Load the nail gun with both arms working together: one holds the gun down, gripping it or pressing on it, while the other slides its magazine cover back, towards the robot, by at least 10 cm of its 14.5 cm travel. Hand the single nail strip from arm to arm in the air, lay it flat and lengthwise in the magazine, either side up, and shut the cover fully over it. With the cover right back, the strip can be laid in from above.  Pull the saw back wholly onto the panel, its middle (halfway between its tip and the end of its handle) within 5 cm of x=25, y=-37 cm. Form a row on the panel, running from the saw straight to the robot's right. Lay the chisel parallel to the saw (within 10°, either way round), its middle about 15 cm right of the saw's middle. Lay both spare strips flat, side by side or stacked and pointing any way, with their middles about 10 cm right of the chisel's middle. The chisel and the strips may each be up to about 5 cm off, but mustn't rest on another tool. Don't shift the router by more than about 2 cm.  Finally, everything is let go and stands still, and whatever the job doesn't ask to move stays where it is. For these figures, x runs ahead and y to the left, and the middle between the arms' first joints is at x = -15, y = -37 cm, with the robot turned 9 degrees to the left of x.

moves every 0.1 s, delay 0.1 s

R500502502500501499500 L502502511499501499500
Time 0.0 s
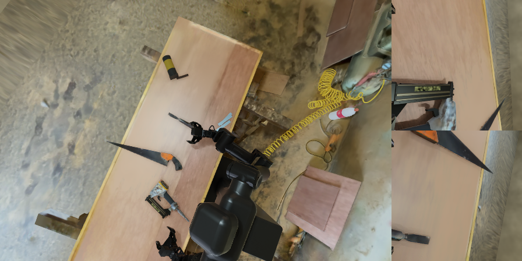C585 R482831279420559511513499599108e593788221 L439833116436559550562501578107e555772079

R500504503499502498500 L505503521498502498500
R499506505499503496491e502498517 L508504541497504497491e487499484
R499508507498504495491e502498522 L510506553496506496491e480502481
R499509508498504494485 L516507565496508494485
R498511509498505493489 L515507568496507494490
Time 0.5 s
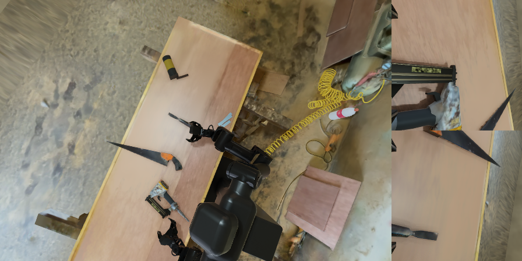C585 R482835281425564514518500598099e593788226 L442836132442566548566503575099e550774076

R497512510497506492483 L513505571496508495487e465527508
R497513512497506491487e484505520 L513505570496508496491e460530514
R496513514497507491482e482505522 L513505570496508496488
R497514514498507491488 L513506571497507495492
R496514513497507491484 L512508570497506495491
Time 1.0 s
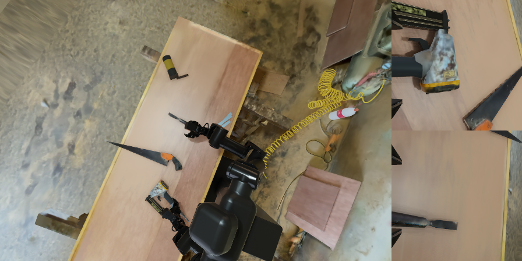C585 R482843287440577519531502595072e583791234 L451842167456577546574502567079e533788087

R497515513496507491489 L513510569497506496495
R496513514497507491489 L513513568497506496495
R496513512497507491494 L513515567496506496500e471514550
R495512510498506493500 L512517565496505496500e472509550
R496511509498505494500e482500512 L512517564497505497500
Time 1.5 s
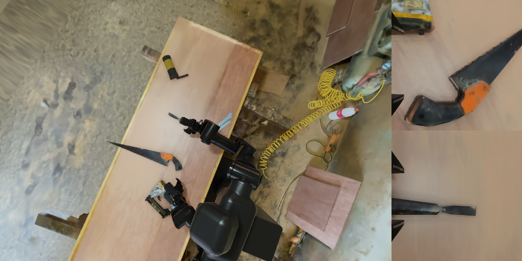C585 R482850293454587520542501591058e572794239 L457849196465583544579501561073e520797108

R497509506498504495500e486499512 L512517558497504497500
R498507508499503496500 L511516552497504497500
R498505505499502497500 L503512535497503499500
R499504503499502498500 L500507524
R499501502 L501504512
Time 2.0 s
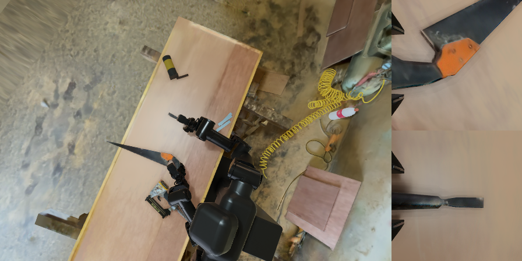C585 R481855296463591520548500588058e565794243 L462857221472586542583499556072e506798125

L500501504
hold
hold
R497504505500501500492 L498503506
R495508510500503500492 L496505512
R495511508500502500493 L495509511500501500493
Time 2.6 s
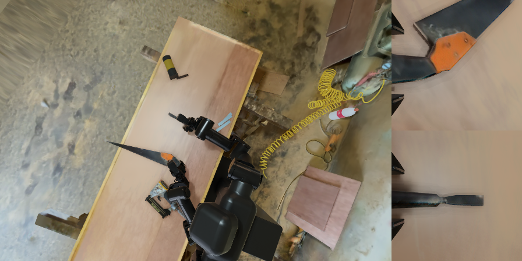C585 R481856298463591521549500587054e563794243 L462858224472586542583500556072e502797127

R497512503 L496510507500501500493
R499512500 L498510503499500500495e485497499
R499509499 L499508503e484497498
R499507499e503498506 L496507501
R499504499e504497507 L499504501
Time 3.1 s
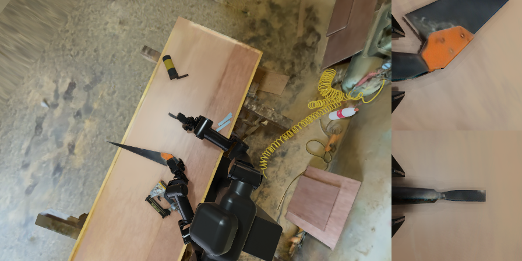C585 R480861299463591521550500586049e562794243 L460862227472587542583500556066e495796128

R502504501 L500505500
R502506500 L500505500e488498496
R501507499 L500506500e486497495
R501507499 L497507498
R501505500 L500504500
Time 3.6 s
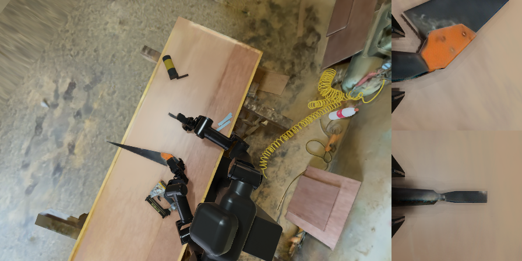C585 R479863299463591521550500587049e563793245 L460864227472587542583500556066e492795128

R501503500500500500460e503498505 L501502499500500500460
R501501499500500500460e503498505 L500501500500500500460e494499498
R502501500500500499463 L500501500500500500460e494499498
R502501499500500499472 L500501499500501500460
R502501499500500499472 L500501499500501500460
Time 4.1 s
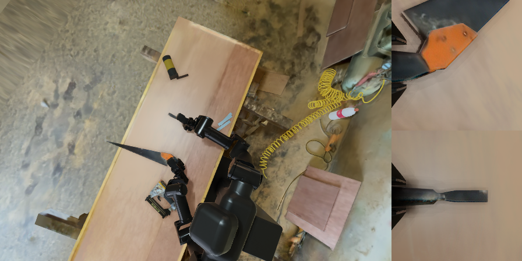C585 R479864299463590521550500586030e563793246 L460865227472587542583500556049e490795127

R501501499500500500472 L500501499500500500460
hold
hold
hold
hold
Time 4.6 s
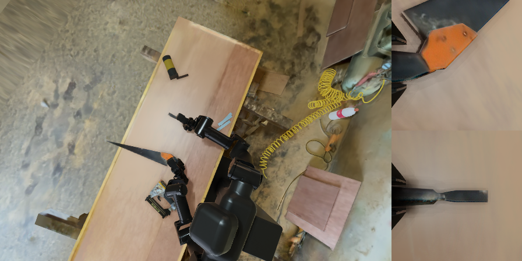C585 R479864299463590521550500586030e563793246 L460865227472586542583499556049e490795127

R501491500 L508500495
R501480500 L516499491500501500490
R495474485501499501490 L528498486500502500490
R491475469501498501490 L534498483500503500490
R488486448500497501490 L538498483501503499490e509503475
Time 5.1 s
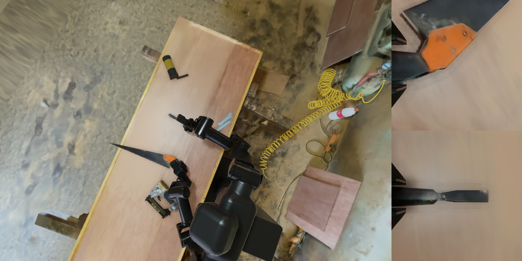C585 R480858295465591521550499587030e564793243 L467865222472587542584501555049e493796122

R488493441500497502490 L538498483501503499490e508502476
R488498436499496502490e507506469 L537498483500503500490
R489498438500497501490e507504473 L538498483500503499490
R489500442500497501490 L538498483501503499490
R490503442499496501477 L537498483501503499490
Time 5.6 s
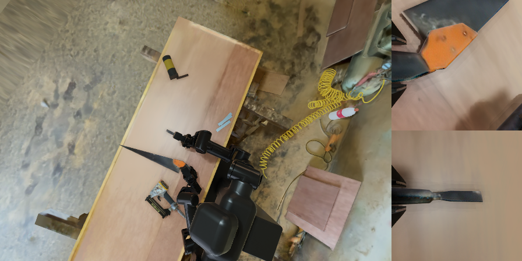C585 R475856265463591519545499589015e566797229 L484865212474587542586501551049e499797110

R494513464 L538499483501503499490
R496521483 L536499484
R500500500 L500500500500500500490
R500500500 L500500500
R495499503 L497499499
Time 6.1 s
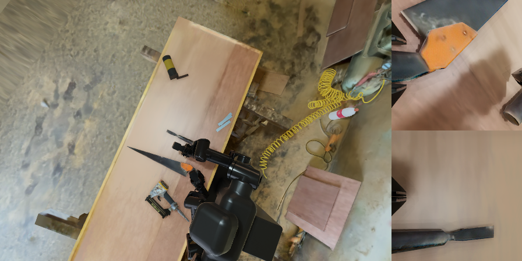C585 R474860252463591517542500591000e567797222 L495865206476587543588500548049e504797103

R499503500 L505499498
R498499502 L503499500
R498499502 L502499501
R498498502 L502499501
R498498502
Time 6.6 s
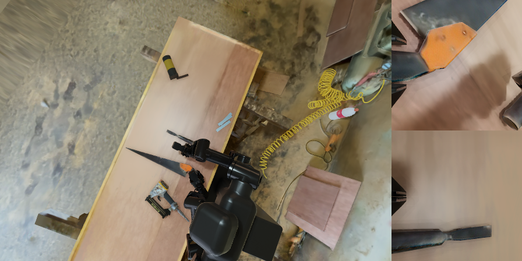C585 R474861252462591518543500590000e567797222 L495865206475587543587501549049e504797103

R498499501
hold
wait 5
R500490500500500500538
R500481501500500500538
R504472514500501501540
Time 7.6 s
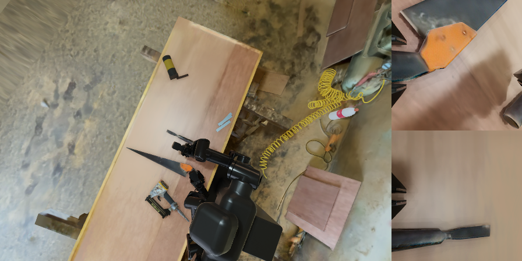C585 R474859253463591518542500591018e567797223 L495865206475587543587501549049e504797103

R511469526500501501529
R515483535501501501517e515495530
R515500537501501501508e522492537
R516514528
R510516514
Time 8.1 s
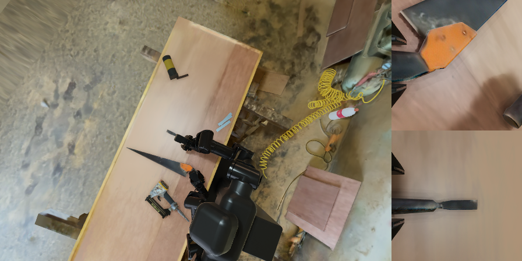C585 R478851265461590518543501590056e571795232 L495865206475587543587501549049e504797103

R505510503
R504504501e507497507
R502501500e505497506
R503502501
R502501499
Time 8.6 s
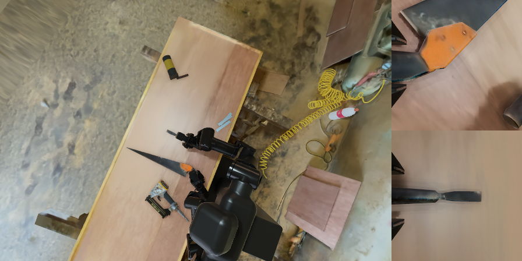C585 R480854268461590518543500590056e574794236 L495865206475587543587501549049e504797103

R502501499
hold
hold
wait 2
R498507501
R496513501
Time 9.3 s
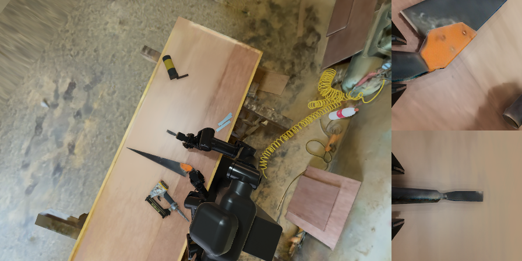C585 R480855268462591518543500590056e574794237 L495865206475587543587501549049e504797103

R497516501
R497511501e503496511
R498508502501500500493e503496512
R499507503501500500493
R498507501500500500494
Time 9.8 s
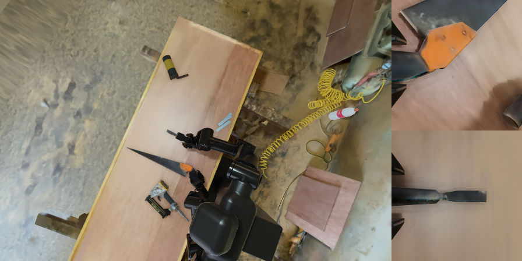C585 R479861268462590519544500590053e574793240 L495865206475587543587501549049e504797103

R498506501
R497506502
R498506502
R498504501e501498508
R499501501500500500460e501498507
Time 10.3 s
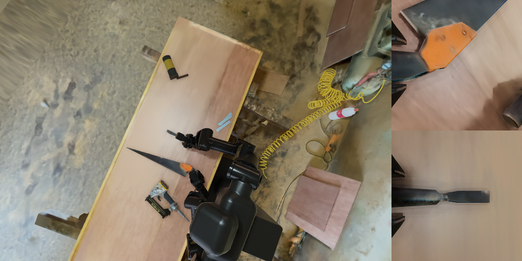C585 R478864268461590518544501590049e574793240 L495865206475587543587501549049e504797103

R500500502501500500460
R499499502500500500463
R500500501500500500472
R500500501500500500472
R500500501500500500472
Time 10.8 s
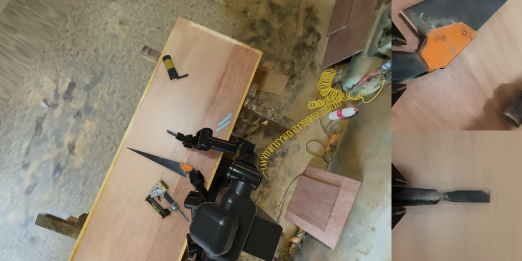C585 R478864268462590518544500590030e574792241 L495865206475587543587501549049e504797102

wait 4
R500491501 L501499499
R500482501 L503498499
R493476487 L506499497500501500490
R489476472 L508500496
R485489459e495505486 L510500495500502500490
R484501458500499502490e496503490 L510500496
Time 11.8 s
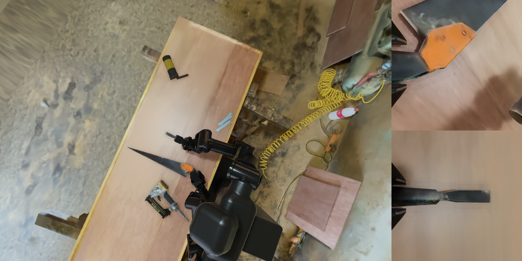C585 R477856262462591519544500590030e572794238 L497864205476586544588500548049e505797102

R492516471 L509502496500502500490
R497521486 L508502497
R502519497 L506502497
R501513497 L506502497
R500506498500500500522e500498507 L504502498499501500520
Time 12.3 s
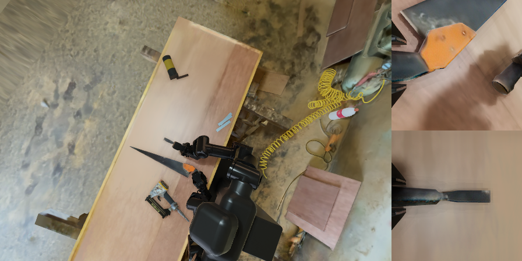C585 R473863253461590519543500590030e572794236 L500864204476586545589500546049e505797100

R500501498500500500522e500498507 L503502498499501500520
R500500499500499500519 L502501499500500500517
R500500498499499500506 L502502498499500500506
L502502497
L502502497
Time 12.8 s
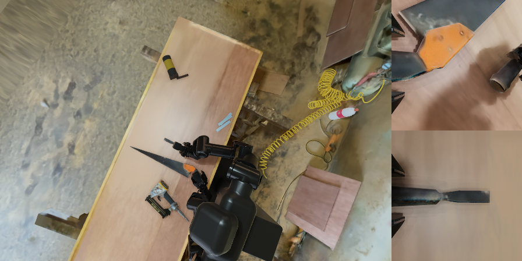C585 R474864253461590518543500590050e572794238 L501864204476586545589500546067e505797100

L501502498
L501502498
L501501499
L500501499
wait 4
R500490500 L496491503
R500480500 L493482507
R496469490501497501500 L480469504
R493465478500494502500 L472463496502498500500
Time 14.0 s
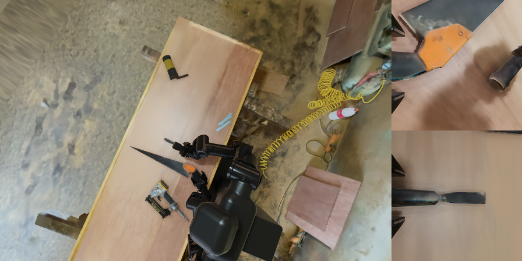C585 R474858252461590518542500591051e572794238 L500860204478587543589500545068e505796100

R487474458499489505488e500499505 L463471474501495500500
R484486447500485506488e500497511 L461482457500493500500
R487494438501481505484 L461489447499493500496
R485492437500481506490 L463488448500494500500
R485491438500482506486 L463488448500494500495
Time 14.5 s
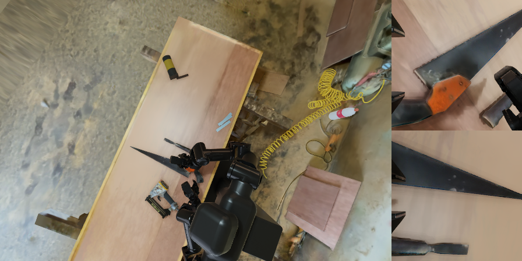C585 R467849229451587507519503598035e570794240 L484850187476588542585499552066e501791086

R485491439500482505490 L463488448500494500500e499474457
R484492438500482505486 L462491448500494500500e500471458
R483493437500482506491 L463494446499493499500
R484495436499482506489 L463498445499493499500
R485497437500482506493 L462500446499494500500
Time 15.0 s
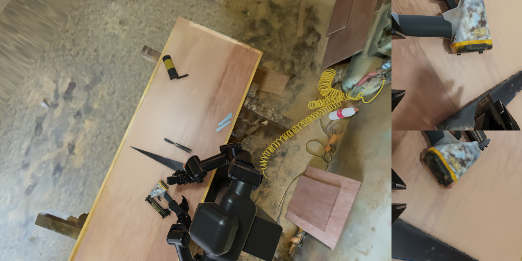C585 R459845198443581490488504599016e561795240 L466846161474588539579496561062e497776064

R485500438500482506495 L464505445498494500500
R485502437500481506500 L464509445498494500500
R486504445500483505500 L469511450498495499500
R487505451500486505500 L472510455498495499500e500477487
R491505465501490504500 L479507468499496500500e504487493
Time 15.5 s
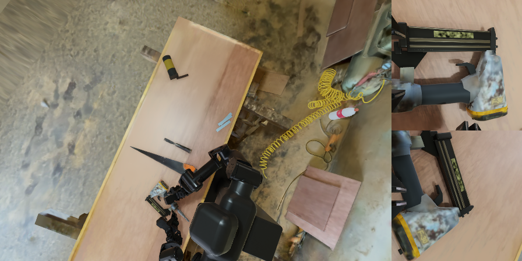C585 R451846169441575471459502591010e546795237 L450849136472589535573496568062e493757051

R495504475501493502500 L485504477
R497502489501497501500 L493502489
R499500496 L496501496
hold
hold
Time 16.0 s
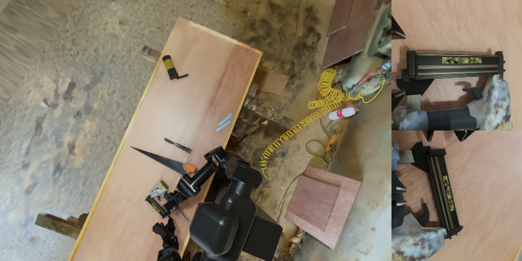C585 R449847161441574467451500587010e540795235 L445851129471590534572497570062e493753049

hold
hold
R497507497
R494514496
R495516496
R495514496
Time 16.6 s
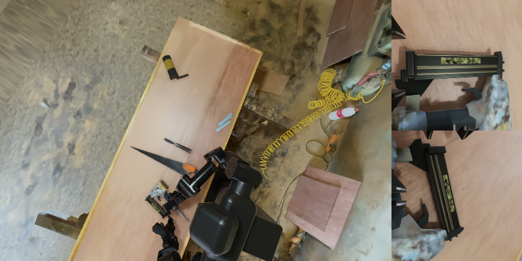C585 R448850160441574468452500587010e539795234 L444851129471589534572497570062e493753049

R497509497
R499505499e494498505
R500502500e494497507 L499506501500500499495
R500503502 L498512503499500498495
R500503502 L497512504
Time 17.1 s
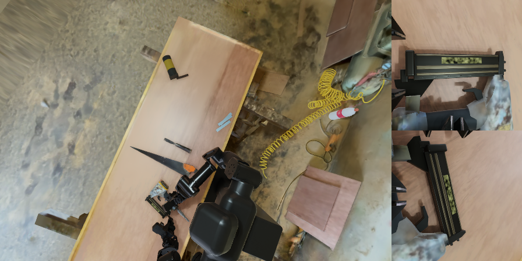C585 R447853158441574467451500587010e537794234 L444853129472590534572496570060e493755050

R501503502 L496508504
R500502501 L497507502
R500502501 L499507502499500499500
R500502501e495497506 L499506502
R501503501e495497507 L497504502
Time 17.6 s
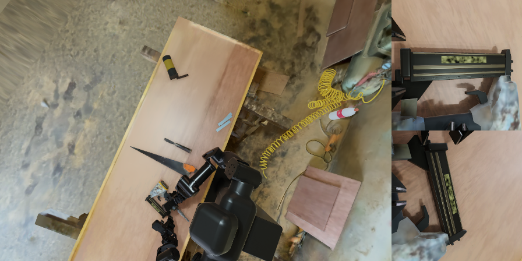C585 R447854158441574467451500587010e537794234 L443857130473591533572496570058e493760052

R500503503 L498505501
R501503502 L499505502
R501503502 L500504501
R501503502 L499501501499500500460
R501503502 L499500500499500500460
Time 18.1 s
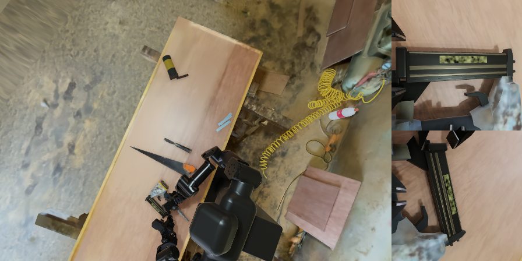C585 R446854158441573467451500587010e536793235 L443859131473591532572496570053e493762054

R501503502 L499499501500499500460
R502502501 L501499502501500500460
R502502501 L501500502501500500460
R501502501 L500500501501500500460
R501502501
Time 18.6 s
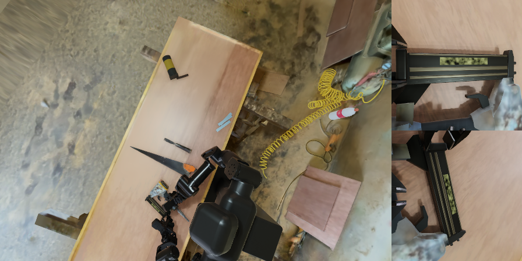C585 R446854158441573467451500587010e535793236 L442859131473591531571497570041e493762054

R502502501
R502502501
R501502501
R501502501
R501502501
R501502501
R501502501
R501502501
R501502501
R501502501
R501502501
R501502501
R501503501 L507499495
R501504501 L514499488
R502504501 L523499479
R502504501 L528499473
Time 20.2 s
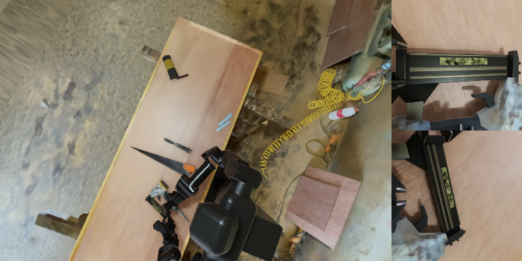C585 R446854158440573467452500587010e535793236 L447859126473591532571496570041e495756050

R502504501 L530499471
R502504501e496498505 L530499471
R502504501e495497506 L530499471
R503504501 L530499471e517476490
R503504501 L526499474e522483492
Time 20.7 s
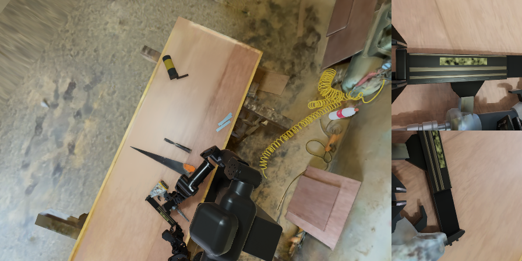C585 R446854158440573467452500587010e534793237 L460859113473591532571496570041e498743044

R503503501 L523499478
R503503501 L516499485
R503504501 L512499489
R503504501 L506499495
R503504501e497498504 L502499498
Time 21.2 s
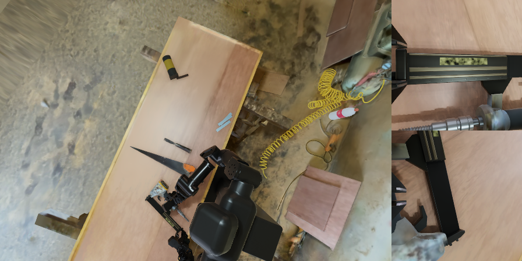C585 R446854158440573467452500587010e534792237 L468858105473591532571496570041e505738042

R503504502e497498504
R503504502
R503504502
R502504502
R502504502
R503504502
R503504502
R503504502
R502504502
R502504502
R503504502
R506494508 L501501500499500499518
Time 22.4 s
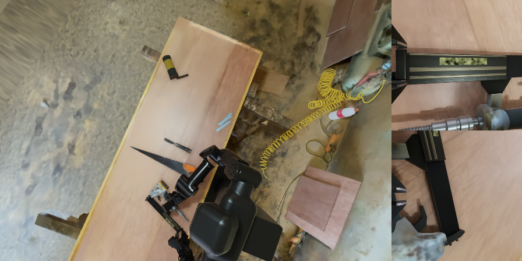C585 R446854158440573467451500587010e533792239 L468858105473591532571496570041e506737042

R510484514 L501501500499500499518
R518478528501500498500 L499500501500500500516
R525473535500499498500 L498499502501500501505
R533484547502499496505 L498490501
R537492550503499495505 L500482500
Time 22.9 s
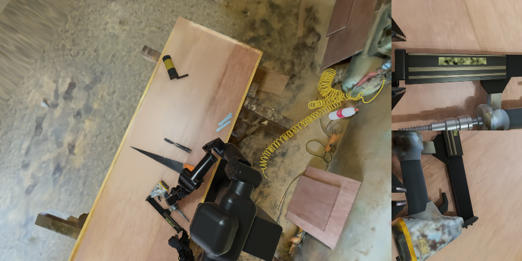C585 R457848172445578469450500587010e540789250 L469858105473591532572496570057e506737042

R539496552504500494507 L500472510501499501500
R539496551503500494505e536483533 L500466519502499503500
R538496551503499494507e537479531 L500474539504499507496
R539497552504499494505 L501486553504498509500
R540497552504499494507 L505492562506498508493
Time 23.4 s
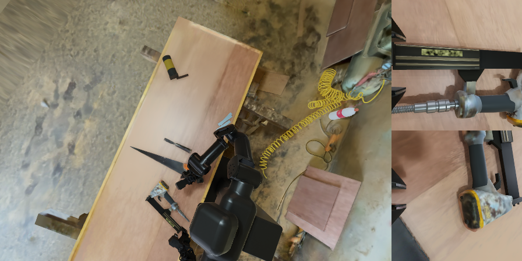C585 R478848199456586475449499586019e557779269 L468846114466588533570500572056e510735042

R540497552504499493505 L504492563506499508495e501545511
R539497552504499493507 L503493562506499509494e521554516
R538497551504499494505 L501491565507498509500
R540499552504499494507e530454521 L502493565507498509495
R541499551504499494500e527452517 L502493564507498510500
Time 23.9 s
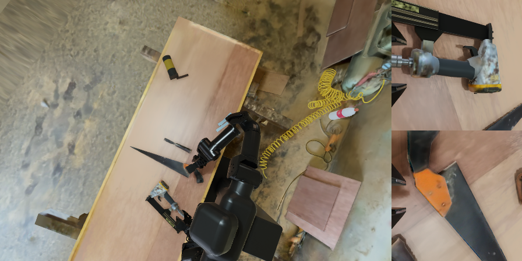C585 R499849227469593481447499585029e571758284 L470844144452579538567505574047e513758049

R541499551504499494506 L503497562507497510500
R541499551504499493500 L504499561507497510500
R541500552504499493506 L505502561506498509500
R542501551504498493505 L505503561506498510500
R543504552505498492505 L504503560507498510500e517531551
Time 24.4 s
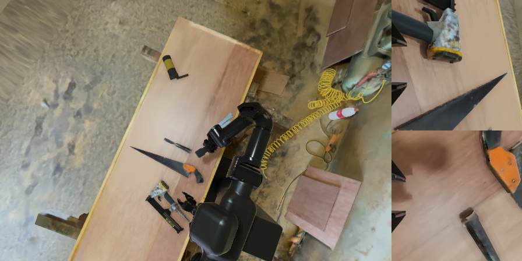C585 R520849255480597488446499584037e580734290 L471842174436563543562510578045e524781070

R543506551504499492500 L505505560506498510500e516527553
R542509550504499493500 L505507559506497510500
R542512550504499493500 L504507559506498511500
R539514544503499493500 L504507551504498509500
R535514541503499494500 L503505544504498508500
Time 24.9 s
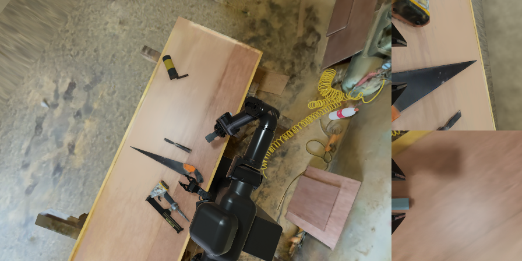C585 R541853283494600497444499583041e581720291 L473844203423545546556513582045e529793095

R524510528502499496500 L502503532503499506500e487509530
R516507517501500497500 L501504521501500504500e483507520
R506504504 L499501511
R500502497 L500500505
R497501492
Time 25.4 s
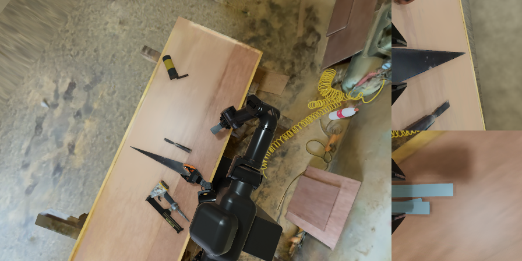C585 R552857296500600501444499583041e581720291 L473846214419537546554514583045e526797107

R497501493
R497501493
R497501493
R497501494
R498501496
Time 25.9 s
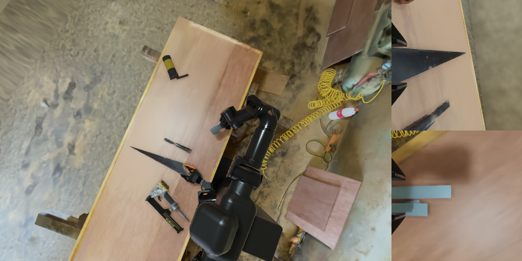C585 R551857295500600500444500583041e581720291 L473846214419537546554514583045e526797108

R499501498
R499500500
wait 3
R492504494
R486509488
R480511483499499501495
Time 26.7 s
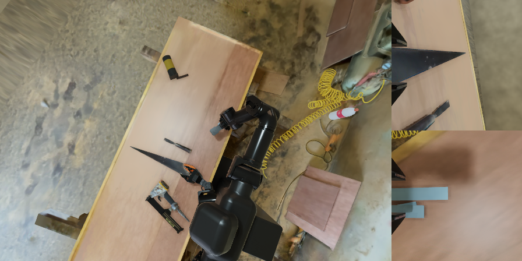C585 R550858293501600500444500583041e581722291 L473846215419537546554514583045e525797108

R481510487500499501495
R484508489500499501491
R487506491500499501494
R491503495
R494504497
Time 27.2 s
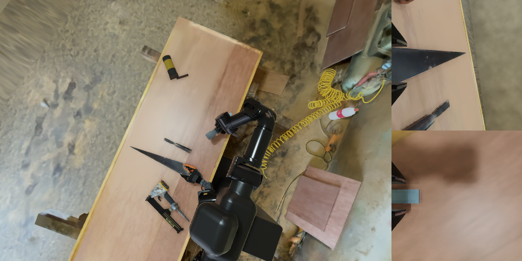C585 R543862287500600500442500582032e581730290 L473846215419537546554514583045e525797108

R496506498
R497507498
R497506499
R497505500
R498504500
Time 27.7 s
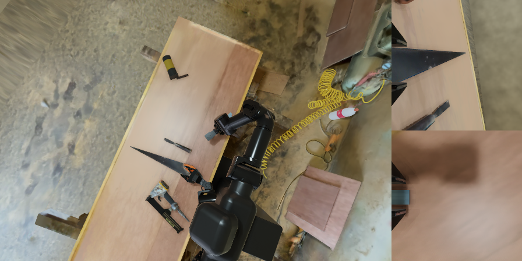C585 R542865286500600500442500582032e581734290 L473846215419537546554514583045e525797108

R499503500
R499502501
R499502501
hold
R500501500
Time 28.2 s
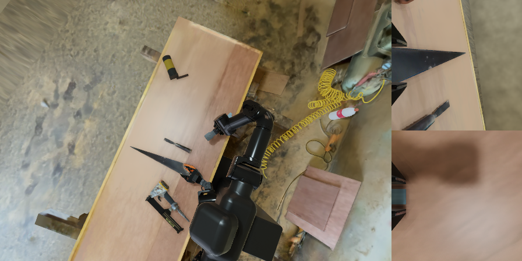C585 R542867286500600500442500582032e581735290 L473846215419537546554514583045e525797108

R500501501
hold
R500501501500500500495
R500501501500500500495
R500501500500500500490
R500501499500500500490
R501501499500501500490
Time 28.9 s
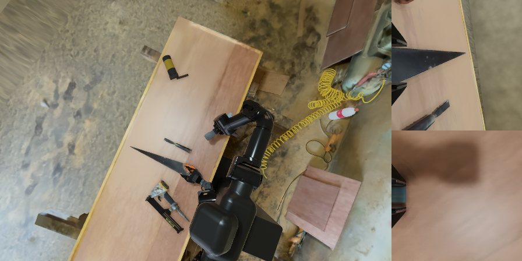C585 R541867286499600500442500581025e581735290 L473846215419537546554514583045e525797108

R501501499500501500490
R501500499500500500491
R501500500500500500495
R502500500500500500495
R502500500500500500495
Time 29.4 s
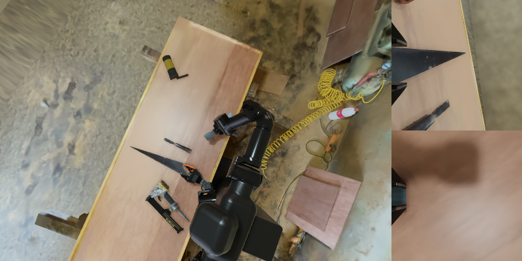C585 R541867286499600500442500582020e581735290 L473846215419537546554514583045e525797108

R502500500500500499505
hold
hold
hold
hold
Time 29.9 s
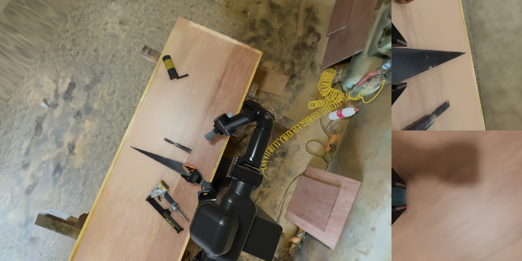C585 R541867286500600500442500582020e581734290 L473846215419537546554514583045e525797108

R499488498500500500490
R498476497
R484464492500504503490
R471458485500508505490
R453469475499514508490
R442482469498518510490
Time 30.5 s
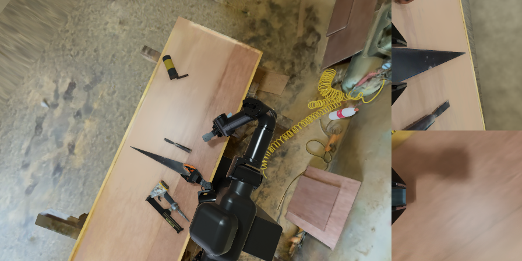C585 R535853280497600499451499587020e580727291 L473846215419537546554514583045e525797108

R436488463496520512490
R435488464497520512490
R436488465497521511490
R436489464496521511490
R437489466497521512490
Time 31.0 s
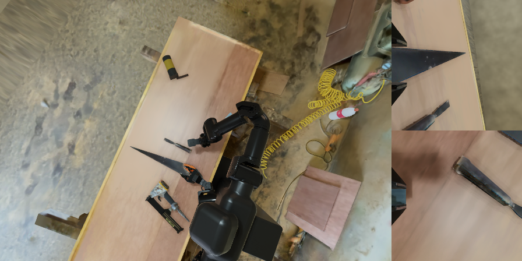C585 R506847263478598499487498599019e576742289 L473846215419537546554514583045e525797108

R438489465497521512490
R439489463496521511490e485558474
R439489463496521511490e482561467
R441489462495521511490
R442490462496521510490
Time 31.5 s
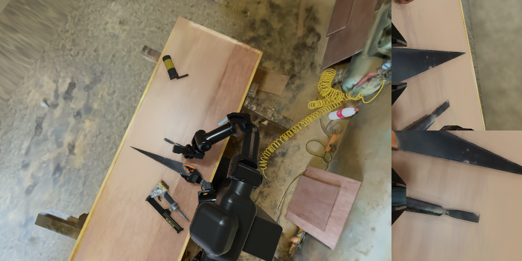C585 R475842246461592507525503597019e568768278 L473846215419537546554514583045e525797108

R445490466496520510490
R449491467496518509490
R464493477498513506490
R475495482498508504490
R488498494499504502490
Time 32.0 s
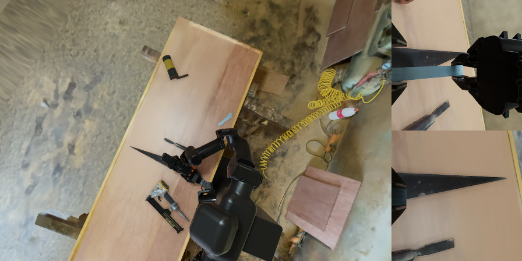C585 R452838231452586516551513585019e555786261 L473846215419537546554514583045e525797108

R495499498e499505492
R499499501e501503495
hold
hold
hold
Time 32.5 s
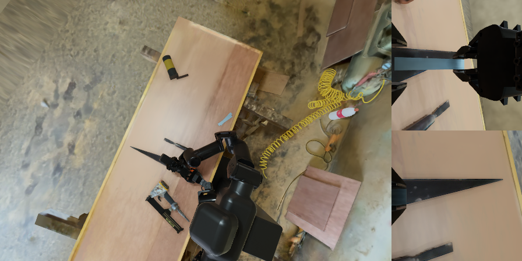C585 R450838230451586517553514584019e554788257 L473846215419537546554514583045e525797108

hold
L494502503500500500493
L489504506500500500493
L487504506500500500495
L489504504e482503504
L491503503e480503503
L493501504
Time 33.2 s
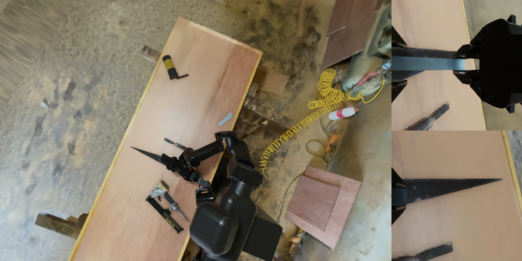C585 R450838230451586517553514584019e554788257 L469848217419538546553513584038e522798110

L495502504
L496503503
L495502503e486501503
L494502502e483501502
L495500503
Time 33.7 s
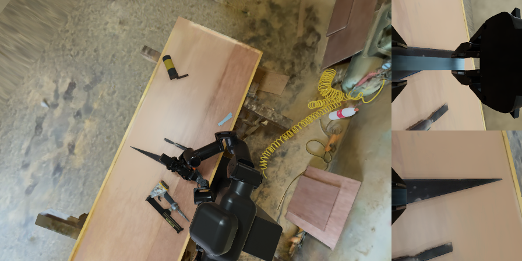C585 R450838230451586517553514584019e554788257 L466849218419537546554514583038e516798112

L499500501500501501462
L500501500500500500462
L500501500500500500474
L500501500500500500481
L500501500500500500481
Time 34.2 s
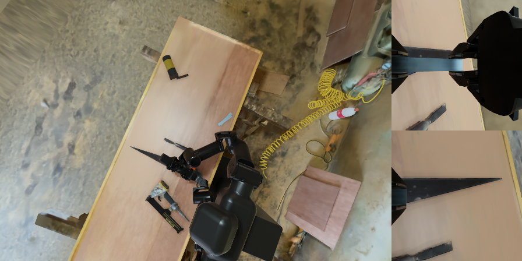C585 R450838230451586517553514584019e554788257 L466848219419537546554514583019e514798112

L500501500500500500481
hold
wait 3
R499500500500500500524
R499500500500500500524
R500500501500500500519
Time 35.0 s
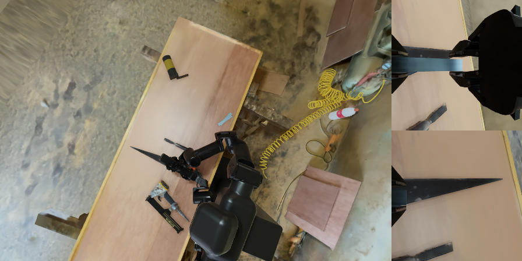C585 R450838230451586517553514584030e554788257 L466849219419537546554514583019e514798112

R500500502501500500505
hold
hold
hold
R502489502498500501500
R504478503496500502500
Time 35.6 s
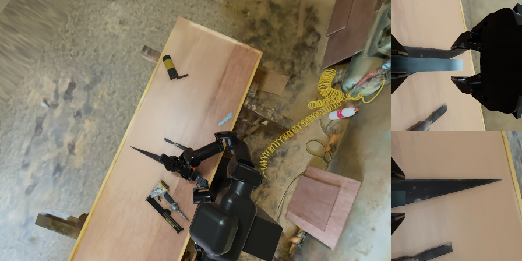C585 R450837230451585516553515584042e555787258 L466849219419537546554514583019e514798112

R520485517498494500500 L497498494499500499490
R537498528501488496500 L495498487499501498490e487499484
R550508540503485493500 L490497477499501497490e484498473
R553511540503484493500 L487495473498502496490
R555514542505484492505e535454533 L484492467498503495490
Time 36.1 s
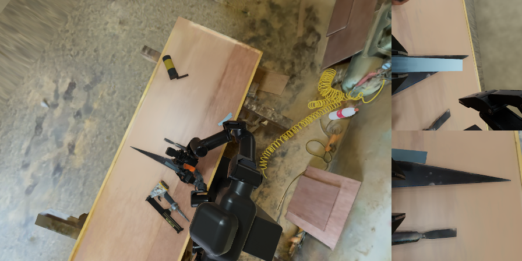C585 R465834241453588506538514592042e566775272 L463848213421541546555513582019e510797104

R555514540505483491505e531453527 L481492460497503494490
R555513540504483491505 L480492456497502494490
R555513541504483492500 L480490457497502494490
R556514541505483492500 L480492457497502493490
R557514540505483491500 L479492457497502493490e492478460
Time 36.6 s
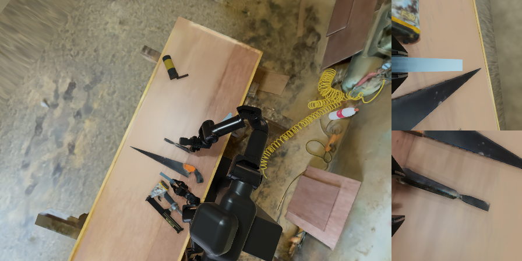C585 R491840260464593499509505600048e579749286 L455845193429553547560510579019e503791084

R558514539504483491500 L479494456497503493490e493476462
R558515539504483491500 L479496454497503493490
R561517539504483490500 L478498454496502493490
R560516538504484490500 L478500455495503492490
R560515539504483490505 L479503456495503492490
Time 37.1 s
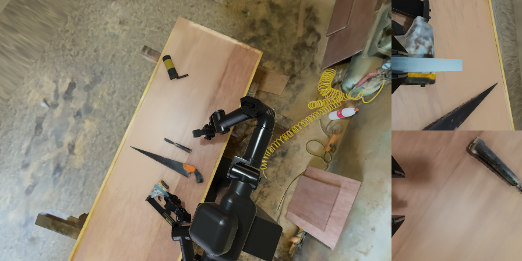C585 R518847280477597496478499597048e578722292 L446844171441565547565504576019e496777066

R560515539503483490505 L477505455495503492490e486468476
R560515539503484490500 L480508457496503491490
R559515539504484491500 L479509456495503492490
R554514535504485492500 L482509463495503493490
R550512531503486492500 L484507469496502494490
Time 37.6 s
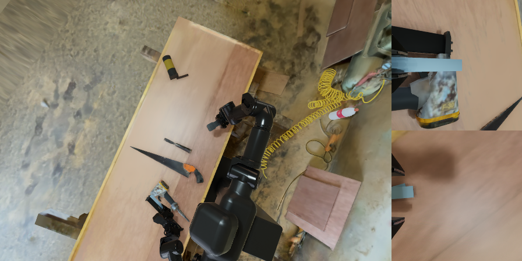C585 R545854299492600498449498586052e575716293 L437847151456577546570498571019e488763056

R536509522502490494500 L488505478497501496490
R525507514501494496500 L490503484498501498490
R512504505 L496502492
R506502501 L497501495
R502501498 L499501498
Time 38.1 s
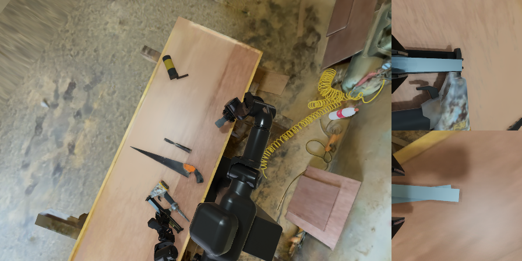C585 R558857308499600500438499578052e575717293 L433849143462581544571496570019e485757054

R502501498
R502501498
R502501499
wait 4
R496509496500499500495 L500500500500500500505
R492518492500499500495
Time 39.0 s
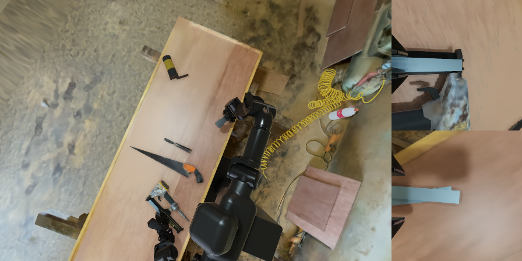C585 R558858307500600500437500578052e576718292 L433849142462581544571496570019e485757054

R491521492499499501490
R493519496500499501490
R497512500501500500490
R497506500500501501494
R497502503
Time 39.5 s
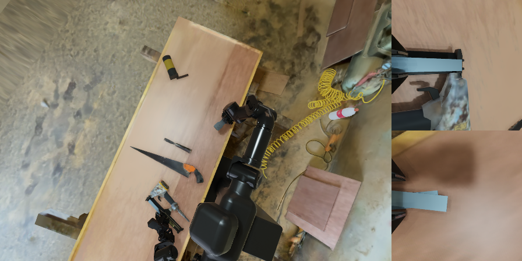C585 R557866304500600499436501577038e581728291 L433849142462581544571496570019e485757054

R497501502
R497500501 L500507500
R497500502 L500512499500499500500
R497500502 L502514500
R497500502 L502511500
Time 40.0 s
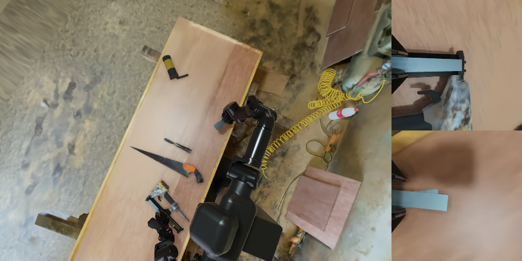C585 R557867305500600499436501577037e581729291 L432852142461581544571496570019e486759054

R498500501 L501509501
L501508501
L502507501
L502506501
L502506501
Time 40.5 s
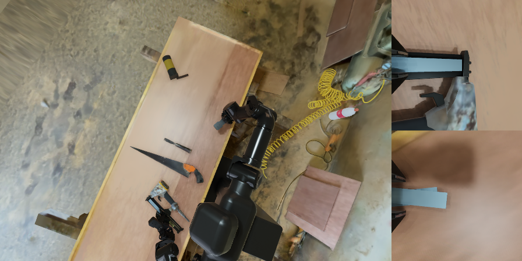C585 R556867305499600499436500577037e582729291 L432856142461581544571496570019e487761056

L502506501
R500500500500500500495 L502504501500500500514
R500500500500500500495 L502502501500500500514
R500500500500500500490 L502501501500500500511
R500500500500500500490 L502501501
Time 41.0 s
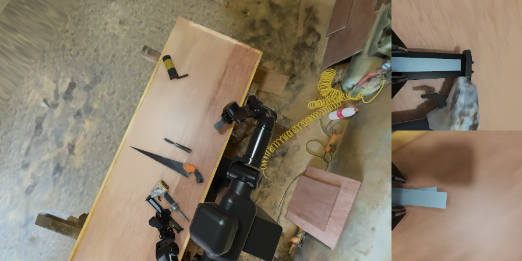C585 R556867305499600499436500577032e582729291 L432858142461581544571496570031e487763056

R500500500500500500490 L502501501
R501500499500500500490
R501500499500500499490
R501501499500500499490
R501501499500500500491
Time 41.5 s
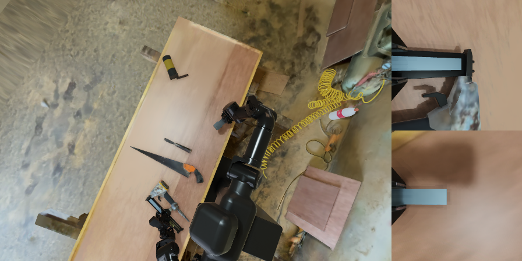C585 R556867305500600500436500577020e582729291 L433858142461581544571496570032e487763056

R500501499500500500495
R500501499500500500495
R500501499500500500495
R500501499500500500505
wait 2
R499489499500501500490 L500494500
R498478498 L500487500
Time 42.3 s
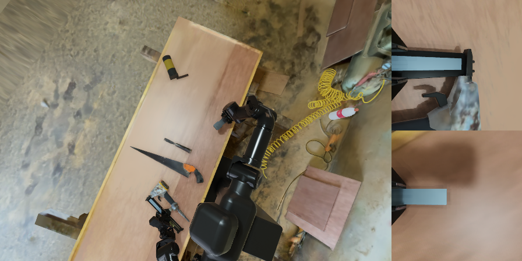C585 R556866305500600500437500577020e581729291 L433858142461581544571496570032e487762056

R478479493500508500490 L507485492499500499500
R460486485500517499490 L514487484
R438492478500522502490 L524494475497500497494
R430496477500524503490 L531499469496500496493
R427498476499525503490 L534500466497501496491
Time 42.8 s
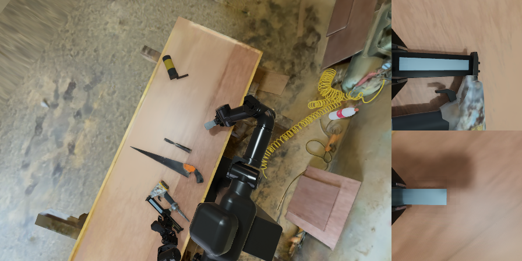C585 R541860299502600501459500591020e579730290 L439852135462583542570496571030e485751051

R425496477499525504490 L535501465497501496494
R423495477500525504490 L536502464496501496492
R425495479500525503490 L538502465495501495494
R425495477499525503490 L539503464495501495492
R426495478499526503490 L538502465496501496494
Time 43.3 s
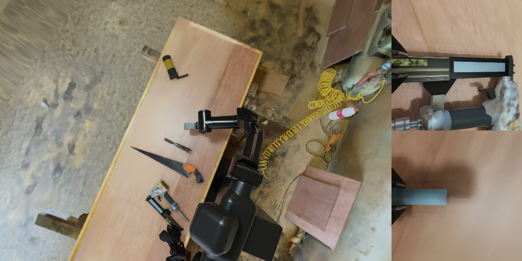C585 R509860288502600501503499600020e572765279 L454852119467587537570497571018e477733049

R429496477499525503490 L537502465496501495493
R432497481500526501490e439523475 L535501467496500495495e484486508
R445507481498521501490e452515480 L528501472497500497500
R462517485498514501490e468506488 L526502476497501497500
R486517495500505500490 L517501482498501498500
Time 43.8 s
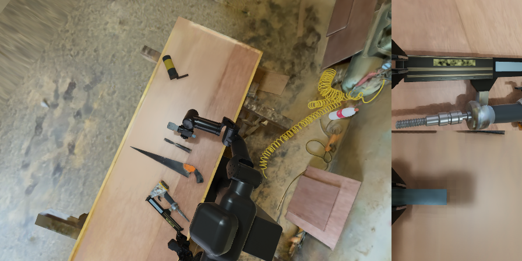C585 R481862279499600500539500592020e548780268 L469852104471590533571496571009e470725052

R498513499 L511501487498500498500
R500506501500500500516 L506501493
R500502502500500500516e499495505 L502501497
R500499502500500500513e500495505
R502499503
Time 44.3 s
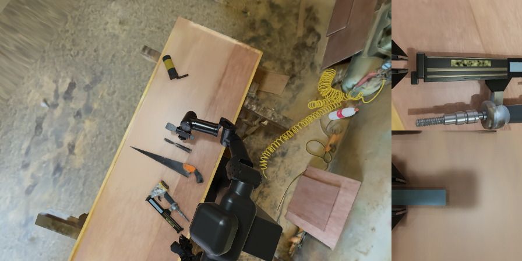C585 R478866277499600500542501591032e545780268 L473852100473591531571496571009e470724052

R501500502
R501500502
hold
hold
hold
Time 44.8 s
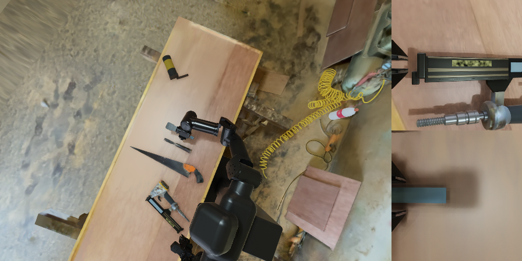C585 R479866278499600500541500591034e545779268 L473852100473591531570496571009e470724052

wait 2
R500490500 L500510500
R500479500 L500520501
R499468501500500500518 L492521509
R500462501500500500518e508489513 L483517516
R499468500500501501521e509485517 L473508524
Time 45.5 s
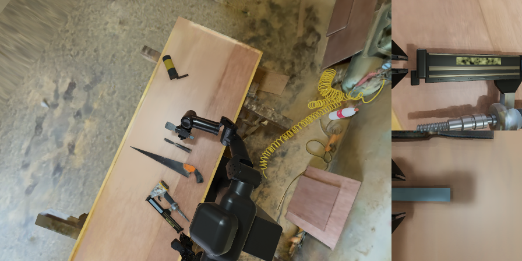C585 R479856278500600499541501591044e546779269 L473859101475592531571496570009e476730049

R502478503502500500512 L469502528
R501490500501499500507 L465498533
R500498500 L465497533502500502500
Re501488511 L466497533502500502500
Re502486514 L465497533
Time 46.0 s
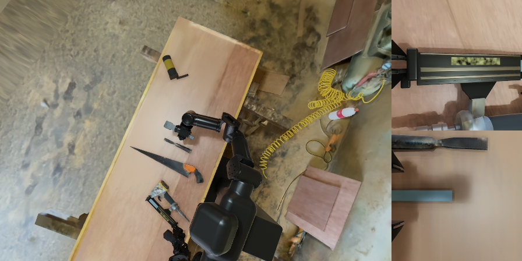C585 R478849278499600500542501591060e549775274 L460861114475592530571496570009e483740048

R502499503 L467497531
L468497528
L476497521
L483498515
Re500489509 L489500510
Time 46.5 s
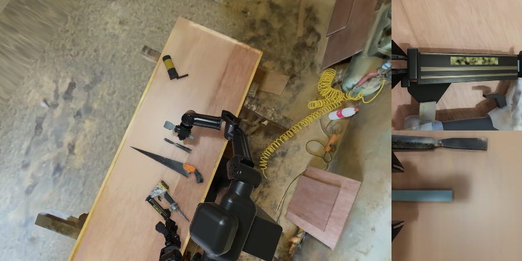C585 R479849278499600500541500591060e549772276 L448861126474591531571496570009e487752050

Re500488510 L490500509
R500499502 L494500506
L497499503
L499500502
L499500502
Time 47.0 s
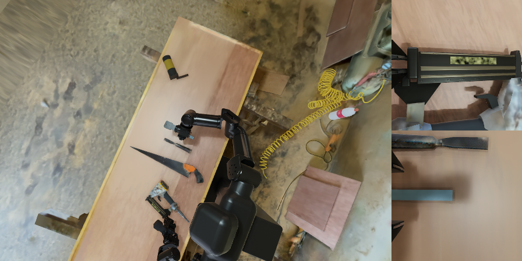C585 R479849278499600501541500591060e550770278 L445861128474591531571496570009e487755052

L499499502
L499499502
L499499502
L499499502
hold
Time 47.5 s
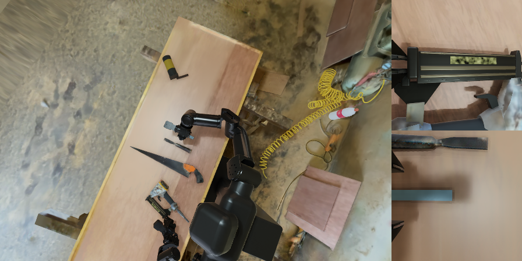C585 R479849278499600500541500591060e550769279 L445861128474591531571496570009e486754052

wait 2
L502493493
L504486485
L502474479499501500536
L501465480499501499536
L498470486499501500540
L501481489498501499523
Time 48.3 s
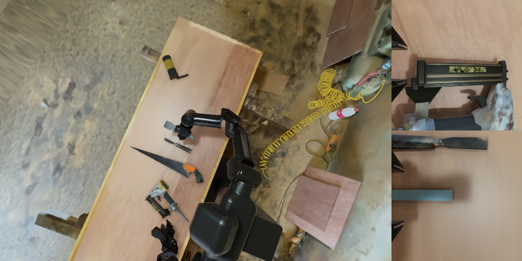C585 R479849278499600500541500591060e550769279 L444849123472590533570496571042e478736049

L505493492498501498513
L504500494
L505503496
L503502497
L503502497
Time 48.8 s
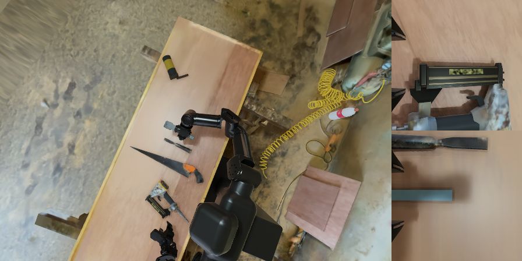C585 R479849278499600500541500591060e550769279 L444845121473591532571496570060e472726051

L502502497
L502501497
hold
hold
hold
hold
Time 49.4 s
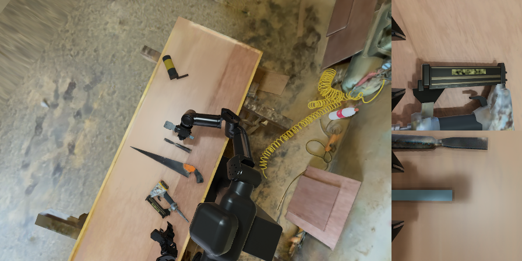C585 R479849278499600500541500591060e550769279 L445845121474591532571496570060e471726051

hold
hold
hold
hold
hold
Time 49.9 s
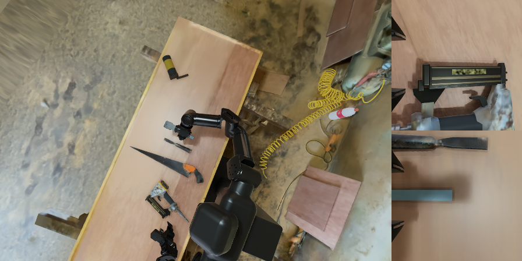C585 R479849278499600500541500591060e550769279 L445845120474591532571496570060e471726051

hold
hold
hold
hold
hold
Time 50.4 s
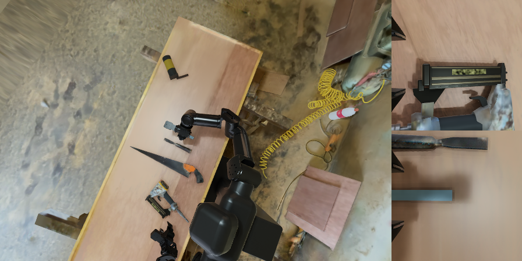C585 R479849278499600500541500591060e550769279 L445845120474591532571496570060e471726051

done
